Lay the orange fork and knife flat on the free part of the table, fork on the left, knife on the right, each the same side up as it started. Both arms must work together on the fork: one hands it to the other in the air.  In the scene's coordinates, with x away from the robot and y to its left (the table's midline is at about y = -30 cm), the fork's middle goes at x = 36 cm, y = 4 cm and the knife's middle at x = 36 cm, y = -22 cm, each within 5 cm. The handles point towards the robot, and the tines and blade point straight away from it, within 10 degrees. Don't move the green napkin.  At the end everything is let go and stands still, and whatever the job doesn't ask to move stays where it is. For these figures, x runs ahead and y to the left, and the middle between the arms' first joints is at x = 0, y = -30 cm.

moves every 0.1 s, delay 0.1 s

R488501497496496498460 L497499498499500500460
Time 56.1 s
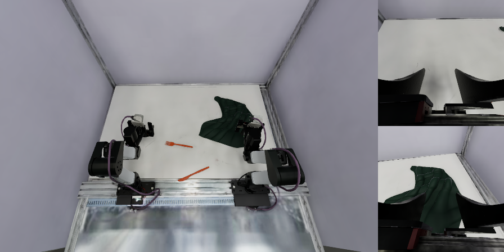C560 R585717382523513596597497477083 L432724382516527595599494486084

R476502495493492495460 L494498497498500501460
R455502490486485490464 L489495494496500501470
R438500488482479486490 L484490492496500502500
R432500487478476483494 L481488491495501503500
R433505485476477481500 L482489491494502503500
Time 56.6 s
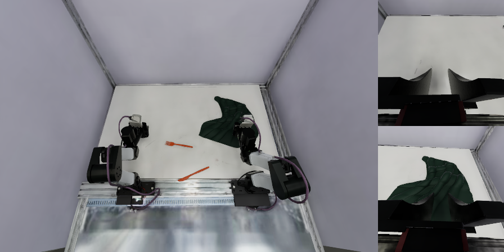C560 R569718379506523597599489497036 L428723380513530594599494488043

R436513481473478479500 L484492491493503503500
R438516478472478477500 L485494491492503502500
R439516477472478477500 L485494490492504502500
R440515477473477477500 L485493490492504502500
R439513477473477477500 L487492491493504502500
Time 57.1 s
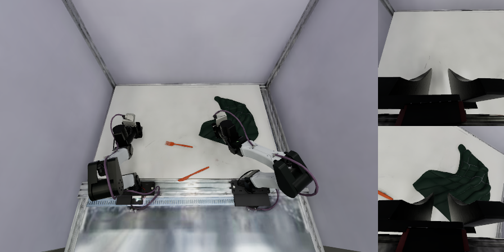C560 R539719374481552584590474536036 L420720376510538592599496490043

R438512476474475478500 L490492492494504502500
R437512475474474478500 L494494493495504501500
R438512472474473479500 L496494495497504501500
R438512471473473479500 L499494498499503501500
R438513471473472479500 L500492501501503501500
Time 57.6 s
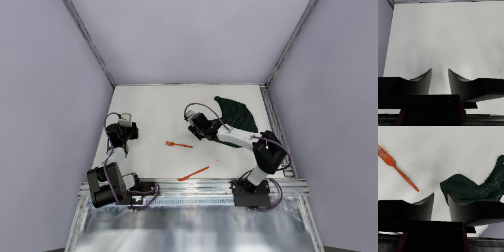C560 R507723368474581553562472573036 L415720372510546588599497490043

R440515470473472479500 L501490503502503501500
R443517467472471479500 L500489504503503501500
R455519467474474480500 L500488505503503501500
R466520468476476481500 L500487505503502501500
R487520472480482483500 L499488505503502500500
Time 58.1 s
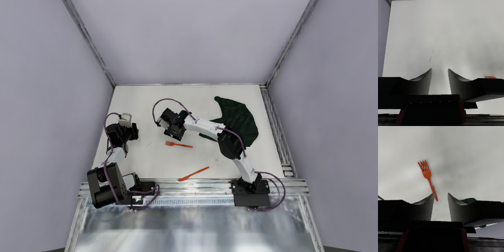C560 R480730364477594524534485593036 L415720372511547588599497489043

R500517476484486485500 L500493503
R511509480488490489500
R512501485492494492500
R508496489495496496500
R504494492497497498500
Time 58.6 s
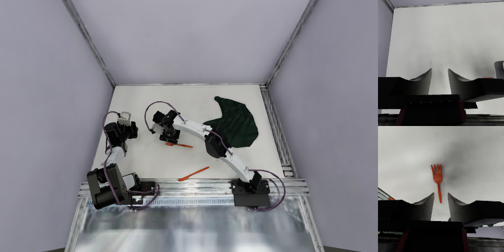C560 R478736359487599507520495598036 L415717373513544589599497487043

R502496494498497498500
R502497494498498498500
R501497495
R501500496
R501502496
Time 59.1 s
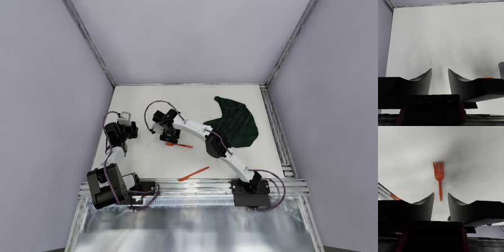C560 R478734358488599506519497598036 L415717373513544589599497487043

R500502498
hold
hold
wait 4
R501502501501499501490
R502505500501499501490
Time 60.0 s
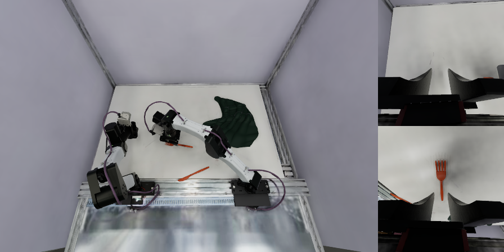C560 R479735357489599505518498598034 L415718373513545589599497487043

R503508500501498501492
R504506500
R501500502502498503500
R500496503502498504500
R498493504503498504500
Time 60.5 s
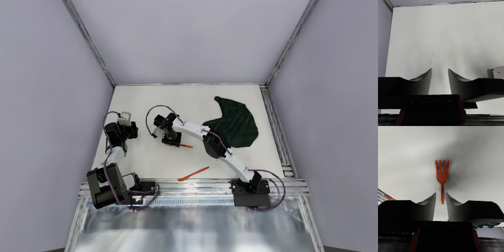C560 R481742355492600502516499599026 L415718373513545589599497487043

R498493504503498504500
R498491504503499504500
R499493503502500504500
R499494503502500504500
R499492503502500504500
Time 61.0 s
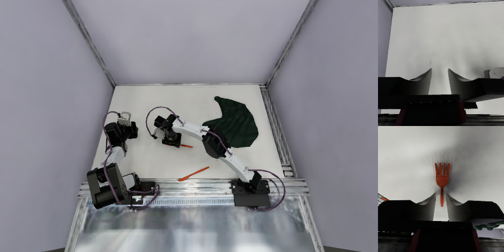C560 R481744356492600503515499599026 L415718373513545589599497487043

R499493503502500504500
R499496503502500504500
R499499503502500503500
R500500500500500500500
hold
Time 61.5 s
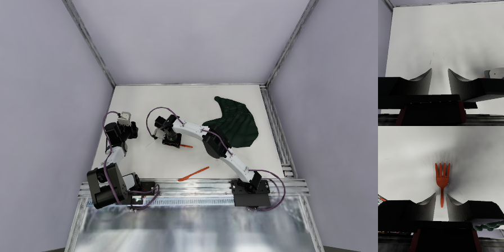C560 R481744356491600503515498599025 L415718373513545589599497487043

hold
hold
R501501499500500500494
R501502499500500500494
R501502499500500500475
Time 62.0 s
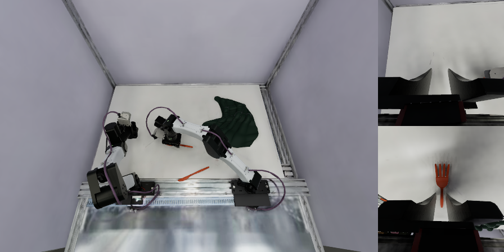C560 R480744356491599503515498599022 L415718373513545589599497487043

R501503499500500500479
R501502499500500500489
R502502499500500500493
R501502499500500500493
R501502499500500500493
R501502499
R502502499
R501502499
R501502499
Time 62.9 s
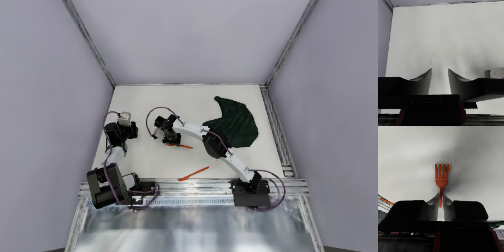C560 R480744356490599503515498599007 L415718373513545589599497487043

R502502499
R501502499
R501502499
R501502499
R502493500500505500493 L507496497
R502484500501510500493 L513492494
R503475501502521501493 L527490488500502500500
R503465502504532501493 L540492481499503499500
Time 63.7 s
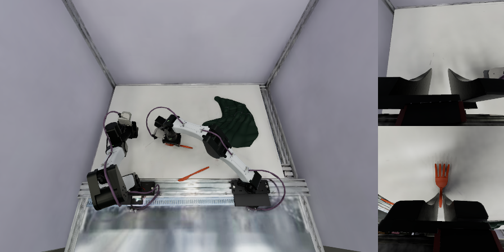C560 R480744356490599503517498598007 L417716373513543589599499486043

R504456505506540502493 L547500476497503498500
R505447508508545503493 L547507473495501498500
R507442512510547505493 L544511473494499498500
R508439515511548506493 L541512474494497498500
R513441518511548506493 L538511475494496499500
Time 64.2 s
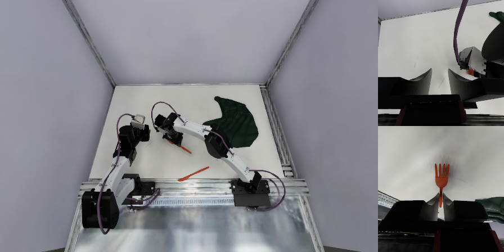C560 R482736354495599510559495581007 L440711365524540588597500474043

R519447521510549505493 L536511476494495499500
R525455524510549504493 L535511477495495500500
R529462524510549503493 L534510478496494500500
R533469523510549503493 L533508479497494500500
R534474523510548502493 L532506481498493500500
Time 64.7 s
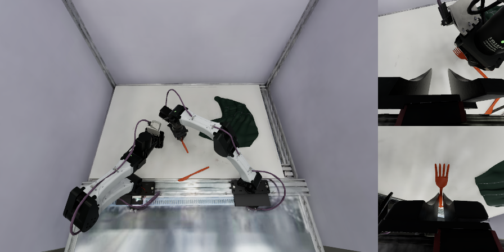C560 R488726358500598518589492544007 L459712357530542586595499468043

R534477524511548503493 L532504484498493500500
R531478527512548503493 L535498487500493499500
R529479526512544503493 L538492490502494498500
R525478525512540504493 L540490491502494497500
R521480521510532503493 L542490492503495496500
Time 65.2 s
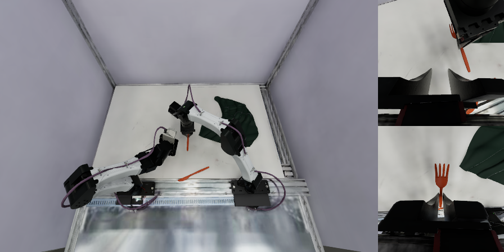C560 R498724363511597520599490494007 L476717347530548582593502464043

R517480518510525503493 L545488494504495495500
R511481515509517502493 L540491498504495494500
R510482511508512501493 L534493503503495494500
R508481510507508501493 L521495513503495494500
R508481510507506501493 L515496521503495495500
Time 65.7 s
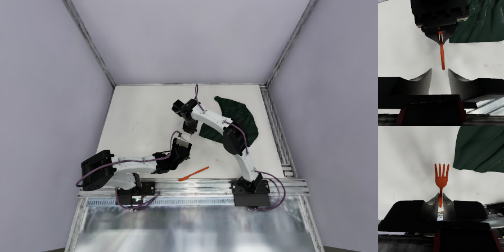C560 R501724365514597521596492473007 L491719344531548582593503463043

R508481510507505500493 L511497522503496495500
R508481510507505500493 L509497523503497496500
R508483509506504500493 L509495519502498496500
R506487507504503500493 L509494515502500497500
R504494504 L509492510502501497500
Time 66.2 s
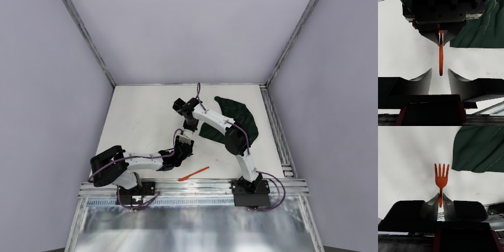C560 R502720367514596525595494469007 L494722349529546584594501467043

L507492507502501498500
R499502499 L505492505
R498501499 L504493505
R498501499 L503494505
R497501500 L503494505
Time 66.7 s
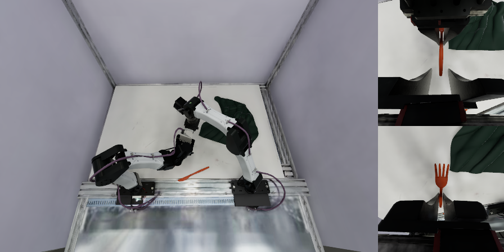C560 R503719368515595527594494467007 L495721351530545584594501466043

R498502499 L503495504
R498503499 L502496502
R499504499
R499505499
R499504499
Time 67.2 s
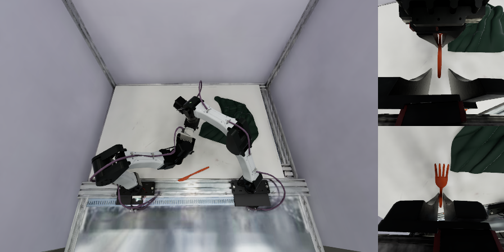C560 R503718368515595527594495467007 L496720352530544584594500466043

R499504499
R500504499
R500504499
R500504499
R500504499
R500504499
R500503499
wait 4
L499501500500500500460
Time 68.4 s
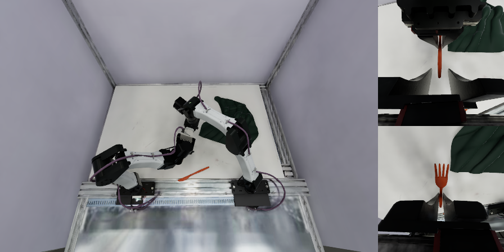C560 R503719368515595526594494467007 L496720352530544584594500466043

L499501500500500500460
L499501500500500500471
L500500500500500500493
L500501500500500500493
L500501500500500500493
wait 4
R500500500500500501523
R500500499500500501523
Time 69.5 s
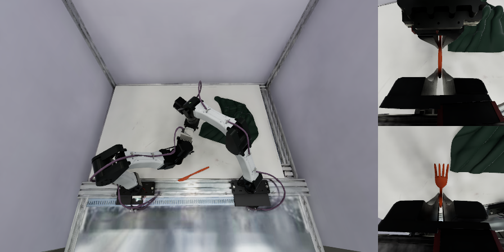C560 R503719368515595526594494468008 L496720352530544584594500466009

R500500499500500500520
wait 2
R502500501
R502500501
R502489501501500500506 L500502500
R502477501501500500506 L500505500
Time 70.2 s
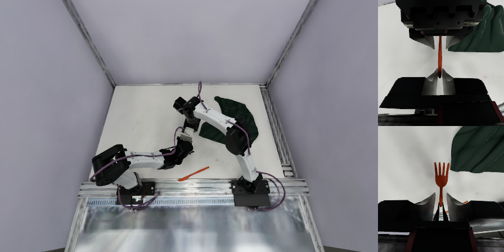C560 R503719368515596525594494468029 L496720352530544584594500466009

R510476504501497500505 L492506500
R516477508501494501500 L484506500499499500493
R527487502501482500500 L469507501498497500493
R535489497501472501500 L461503502498496500493
R528488485503464504500 L455500503497496499493
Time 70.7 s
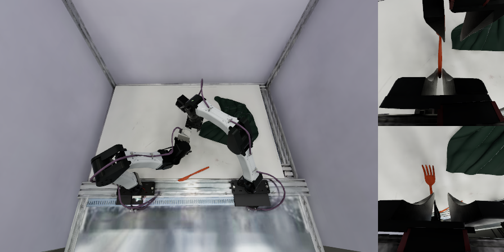C560 R509718367516596524596490475035 L491723353528546585595500469009

R513486480505459508500 L454501502497496500493
R499490476506456509500 L453506501495497502493
R491496474505455508500 L453511499494497504493
R484500471504454508500 L454513499493498504493
R482501469504454508500 L454514499493498504493
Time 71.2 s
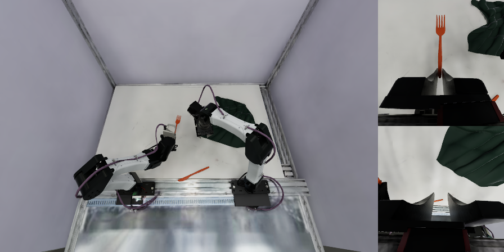C560 R519718356503597526598492519035 L473721356521546586598496478009

R481500469504455508500 L454513499493498504493
R481499469504455508500 L455513498493499504493
R479499470504455509500 L457514498492500504493
R479501469504455509500 L458514497492500504493
R480502468503456508500 L460516498492501504493
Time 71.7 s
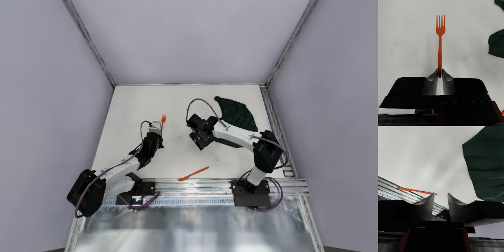C560 R517722342487597522576495565035 L453723360512550586599496489009

R480502467503456508500 L461516497492501503493
R479503467503456509500 L462517497492501502493
R480504466502456509500 L463516498492502502493
R481506467502456509500 L465517499493502501493
R480507467501456509500 L466519500493502501493
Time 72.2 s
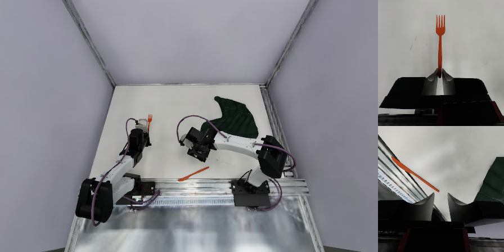C560 R514727328477597511534497594035 L434726363502556583600498499009

R481511467501456509500 L468521501494502500493
R480513468501456509500 L470519504496503500493
R481513474500460509500 L477516507499503500493
R482512479500465509500 L484515508500504500493
R483511487500472509500 L493510509502504500493
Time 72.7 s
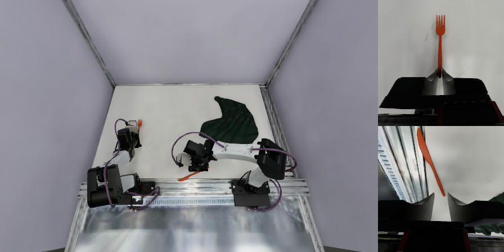C560 R512733317472596498486499599035 L418735362497565576600498505009

R485512490499478507500 L498508508503504500493
R487510493499483506500 L501504507504504500493
R487508494498486505500 L503504504504504500493
R489506494498489505500 L503503502503503500493
R490505494498491504500 L503502501503503500493
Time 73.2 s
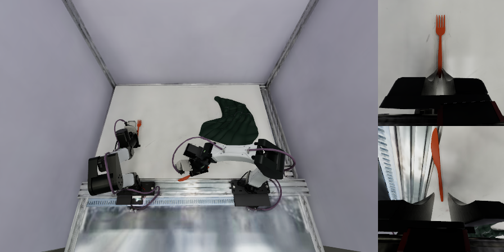C560 R510737315470595492466497594035 L416739364498564576600498504009

R491504494498494504500 L504502500
R491503494498495503500 L504502499
R491502494498496503500 L504502498
R491501494498496503500 L504502498
R491501495497496503500 L504502498
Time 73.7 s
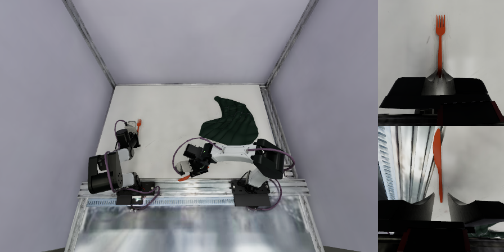C560 R510738315470595491463497593035 L416739365498563578600499503009

R492501496498497503500 L504502498
R494500497498498502500 L503502498
R495498499 L502502498
R497498500 L502502498
R498498501 L501502498
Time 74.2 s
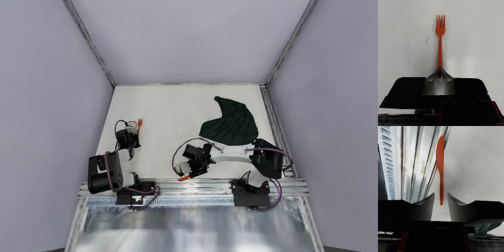C560 R508738313468594488460498592035 L416739365500562578600499501009

R498498501 L501502498
R498498501 L501502498
R498498501 L501502498
R498498501 L501502498
R499498501 L501502498
R499499501 L501502498
L501502498
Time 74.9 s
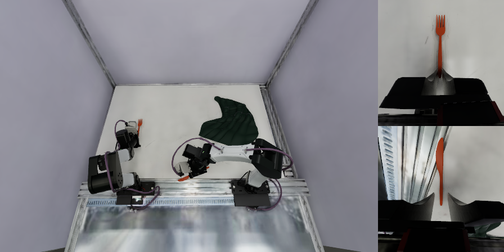C560 R507738313468594488460498591035 L416739365500562578600498501009

L501502498
L501502498
L501502498
L500502498
L500502498
L500502498
L500501498
L500502498
R502501500500500500490 L500500498
R502502500500500500490 L501498498
R503504500500500500493 L501498499
R503506500 L500498499
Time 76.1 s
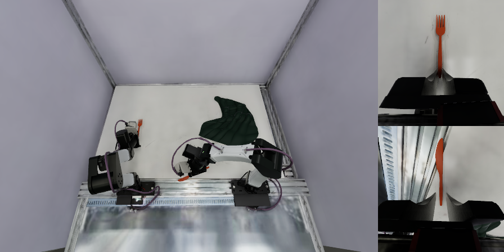C560 R507738313468594488460498591025 L416739364500562578600498501009

R503508500 L499498501
R504510500 L499497501
R504512499 L500497502500500500514
R506514499 L500497502500500500514
R506514499 L499491501500500500521
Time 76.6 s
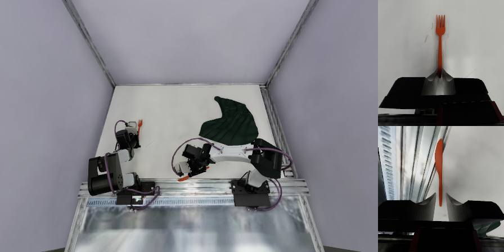C560 R507739314467594488460497591025 L417739364500563578600498501015

R505514499 L499484500500500500511
R504512500 L499477497501500500507
R504511500 L498471499
R505510499 L497468502504499501500
R505509499 L496471503504499501500
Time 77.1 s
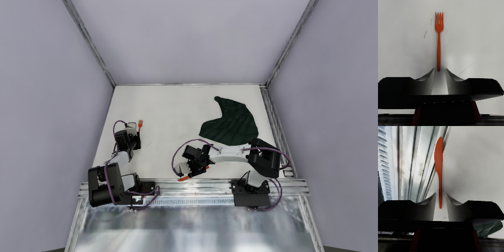C560 R507741314467594488460497591025 L418736360501565576600497501030

R506509499 L496475503503499501500
R505508499 L495480504503499501500
R506508499 L495480505504499501500
R506508499 L494478507505499502500
R506508499 L495476508506500502500
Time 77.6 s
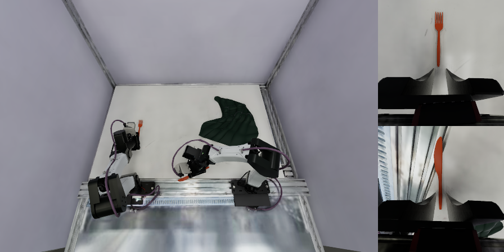C560 R507742314467594488460497591025 L418733357501568574600497501030

R505507499 L494474509507500502500
R502504500 L494476510507500502500
R501502501 L494479511507500502500
R501502501 L495481513507500502500
R501502501 L494482514507500502500
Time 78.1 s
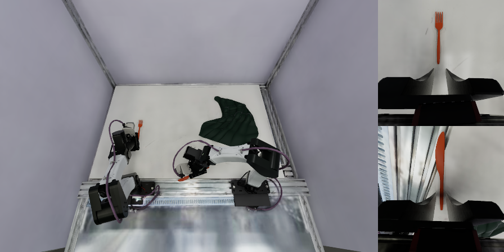C560 R508743313468594488460498591025 L418731355501568573600496502030

R501502500 L494481515508500503500
R501502500 L494481515508500503500
R501503500 L495482514507500502500
R501502501 L495486512506500502500
R501502501 L497490509505500501500
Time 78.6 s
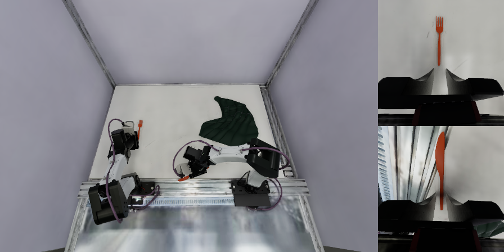C560 R508743313468594488460498591025 L417728357501566575600497501030

R501502500 L499495505503500501500
R500502500 L500499502
R500502500
R501502501
R501502501 L501502499
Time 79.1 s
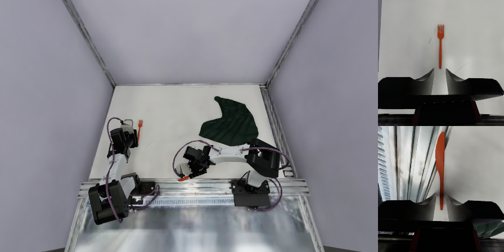C560 R508743313468594488460498591025 L416726359500563578600498501030

R501502501 L501502498
R501502500 L501502498
R500502500 L501502498
R501502500 L500502498
R500502500 L500502498
R501502501 L500502498
R501502501 L501502498
R501502501 L500502498
R500502500 L500502498
R500502500 L500502498
R501502500 L500503498
R501502501 L500503498
R501502501500501500474 L500503498
R501502501501501500474 L501503498
R501502500500501500484 L500502498
R502502500500501499490 L500502499
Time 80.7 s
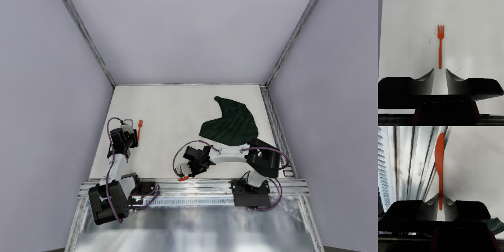C560 R508744313467594488460497591010 L416725359500562578600498501030

R502502500500501499490 L500502499
R502502500500501499490
R501491502
R500479504500503499490
R496467514500516499490
R490456523500528500490
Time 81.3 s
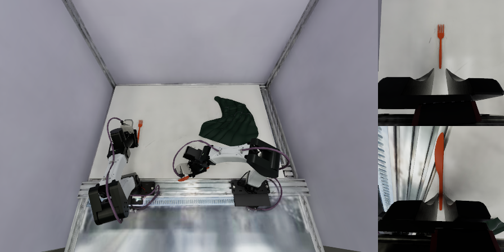C560 R508743313468594488460498592010 L416726359500563578600498501030

R483453537501538501490
R480456545502543502490
R481466549502545500490
R482477550500546499490
R484488550499547497490
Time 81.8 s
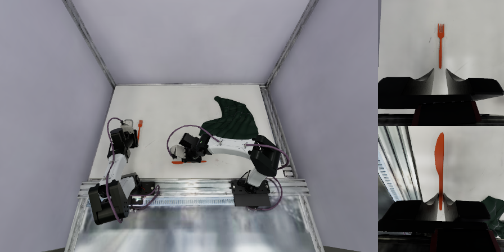C560 R500730329464593506507497600010 L416726359500563578600498502030

R484491551499547498490
R482490552501547499490
R480490553502547500490
R480492553502547500490
R482494553502548499490
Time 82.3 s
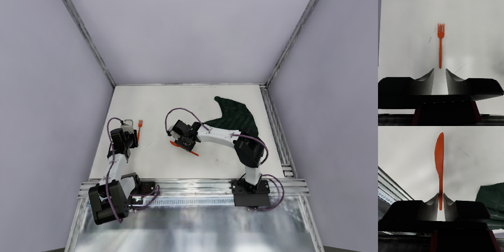C560 R494731345473594519552498585010 L416726359500563578600498502030

R484497553501548499490
R485498553502548499490
R487503552502548499490
R489507550502548498490
R493510541502544498490
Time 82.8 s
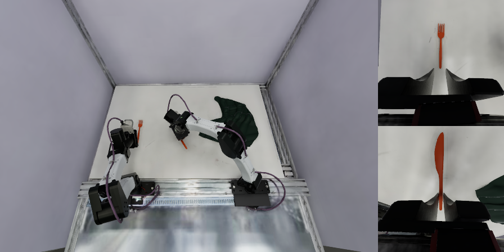C560 R484734364487594530588498547010 L416726359500563578600498502030

R498512533502539497490
R504510521501531497490
R505507516502525498490
R506503512503517498490
R506500511503512498490
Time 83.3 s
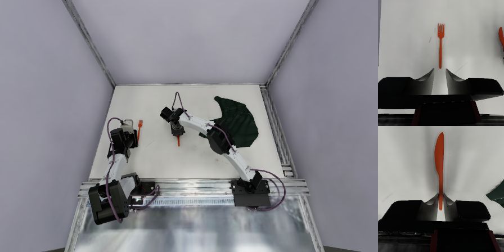C560 R481743373500595531599496511010 L416726359500563578600498502030

R505499510503508498490
R506499509503505498490
R507499508502504498490
R507498508502503498490
R506498508502503498490
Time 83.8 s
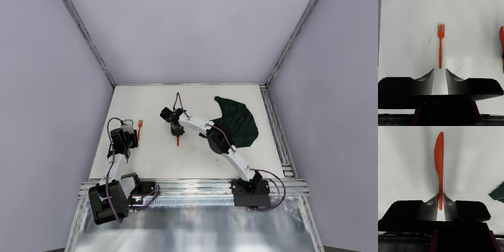C560 R481744374502595532600496505010 L416726359500563578600498502030

R506498507502503498490
R506498507502503498490
R506498506502503498490
R505498505502502498490
R503497503
R501497502
R500497502
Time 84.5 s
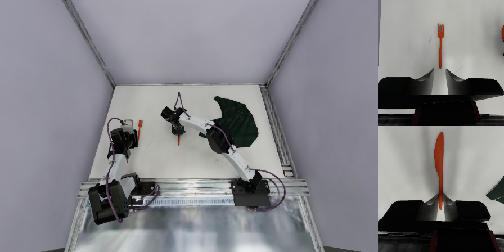C560 R483744375504594533600495502010 L416726359500563578600498502030

R499498501
R499498500
R499498499
R498498499
R498499499
R498498499
R499499499
R499499499
R499499499
R499499499
R499499499
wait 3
R499499500500500501514
R499499500500500501511
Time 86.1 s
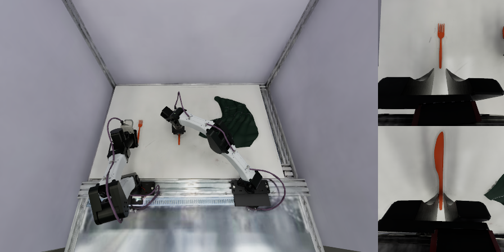C560 R483744376505594534600494502010 L416726359500563578600498502030

R499499500500500501510
hold
hold
R499498500
R499490499500500500509
R499483499500500500509
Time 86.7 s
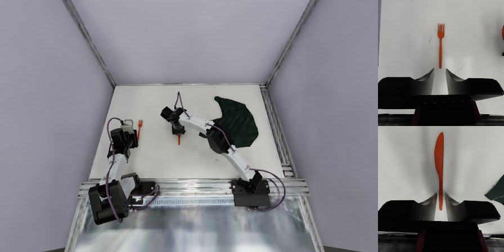C560 R483744376505594534600494502021 L416726359500563578600498502030

R499469496500500500507
R499455494
R500455493
R501459491
R502470491
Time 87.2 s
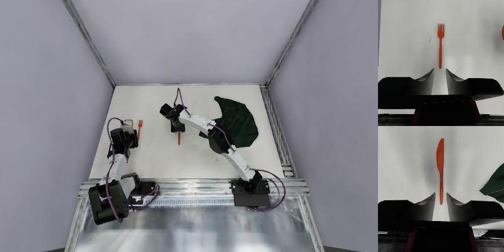C560 R483736376505594534600494502029 L416726359500563578600498502030

R501477492
R500482494
R499483496
R498483497
R498483497
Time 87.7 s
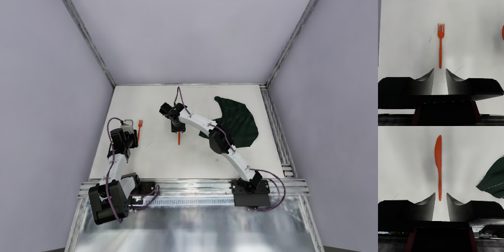C560 R484734374507594533600492502029 L416726359500563578600498502030

R497484498
R497487499
R498492500
hold
R502504500
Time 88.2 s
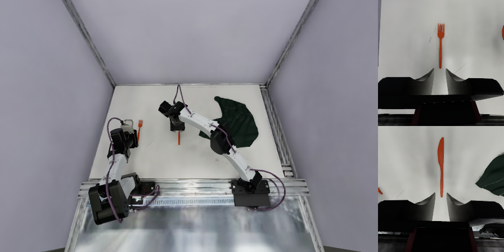C560 R482729374504594534600495502029 L416726359500563578600498502030

R502505501
R501505501
R501504501
R501504501
R501504501
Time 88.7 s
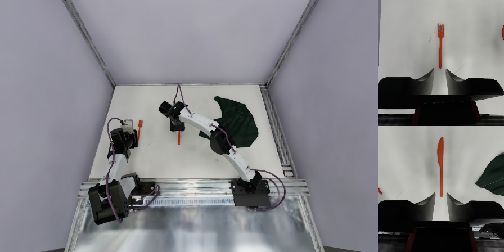C560 R482729373504594534600495502029 L416726359500563578600498502030

R501504501
R501504501
R501504501
R501504501
R501504501
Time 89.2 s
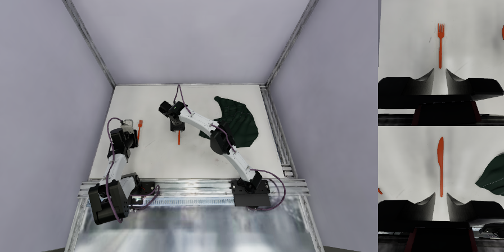C560 R482729373504594534600495502029 L416726359500563578600498502030

R501504501
R501504501
R501504501
R501503500
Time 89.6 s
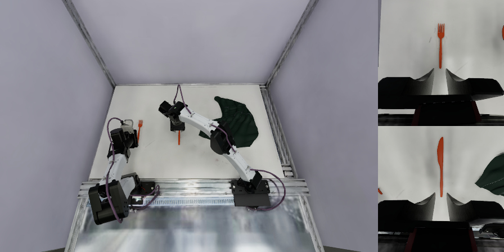C560 R482729373505594534600495502029 L416726359500563578600498502030

R501504500
R500504500
R501503500
R500503500
R500503499
R500503500
R500503500
R500502500
R500502500
R500502500
done
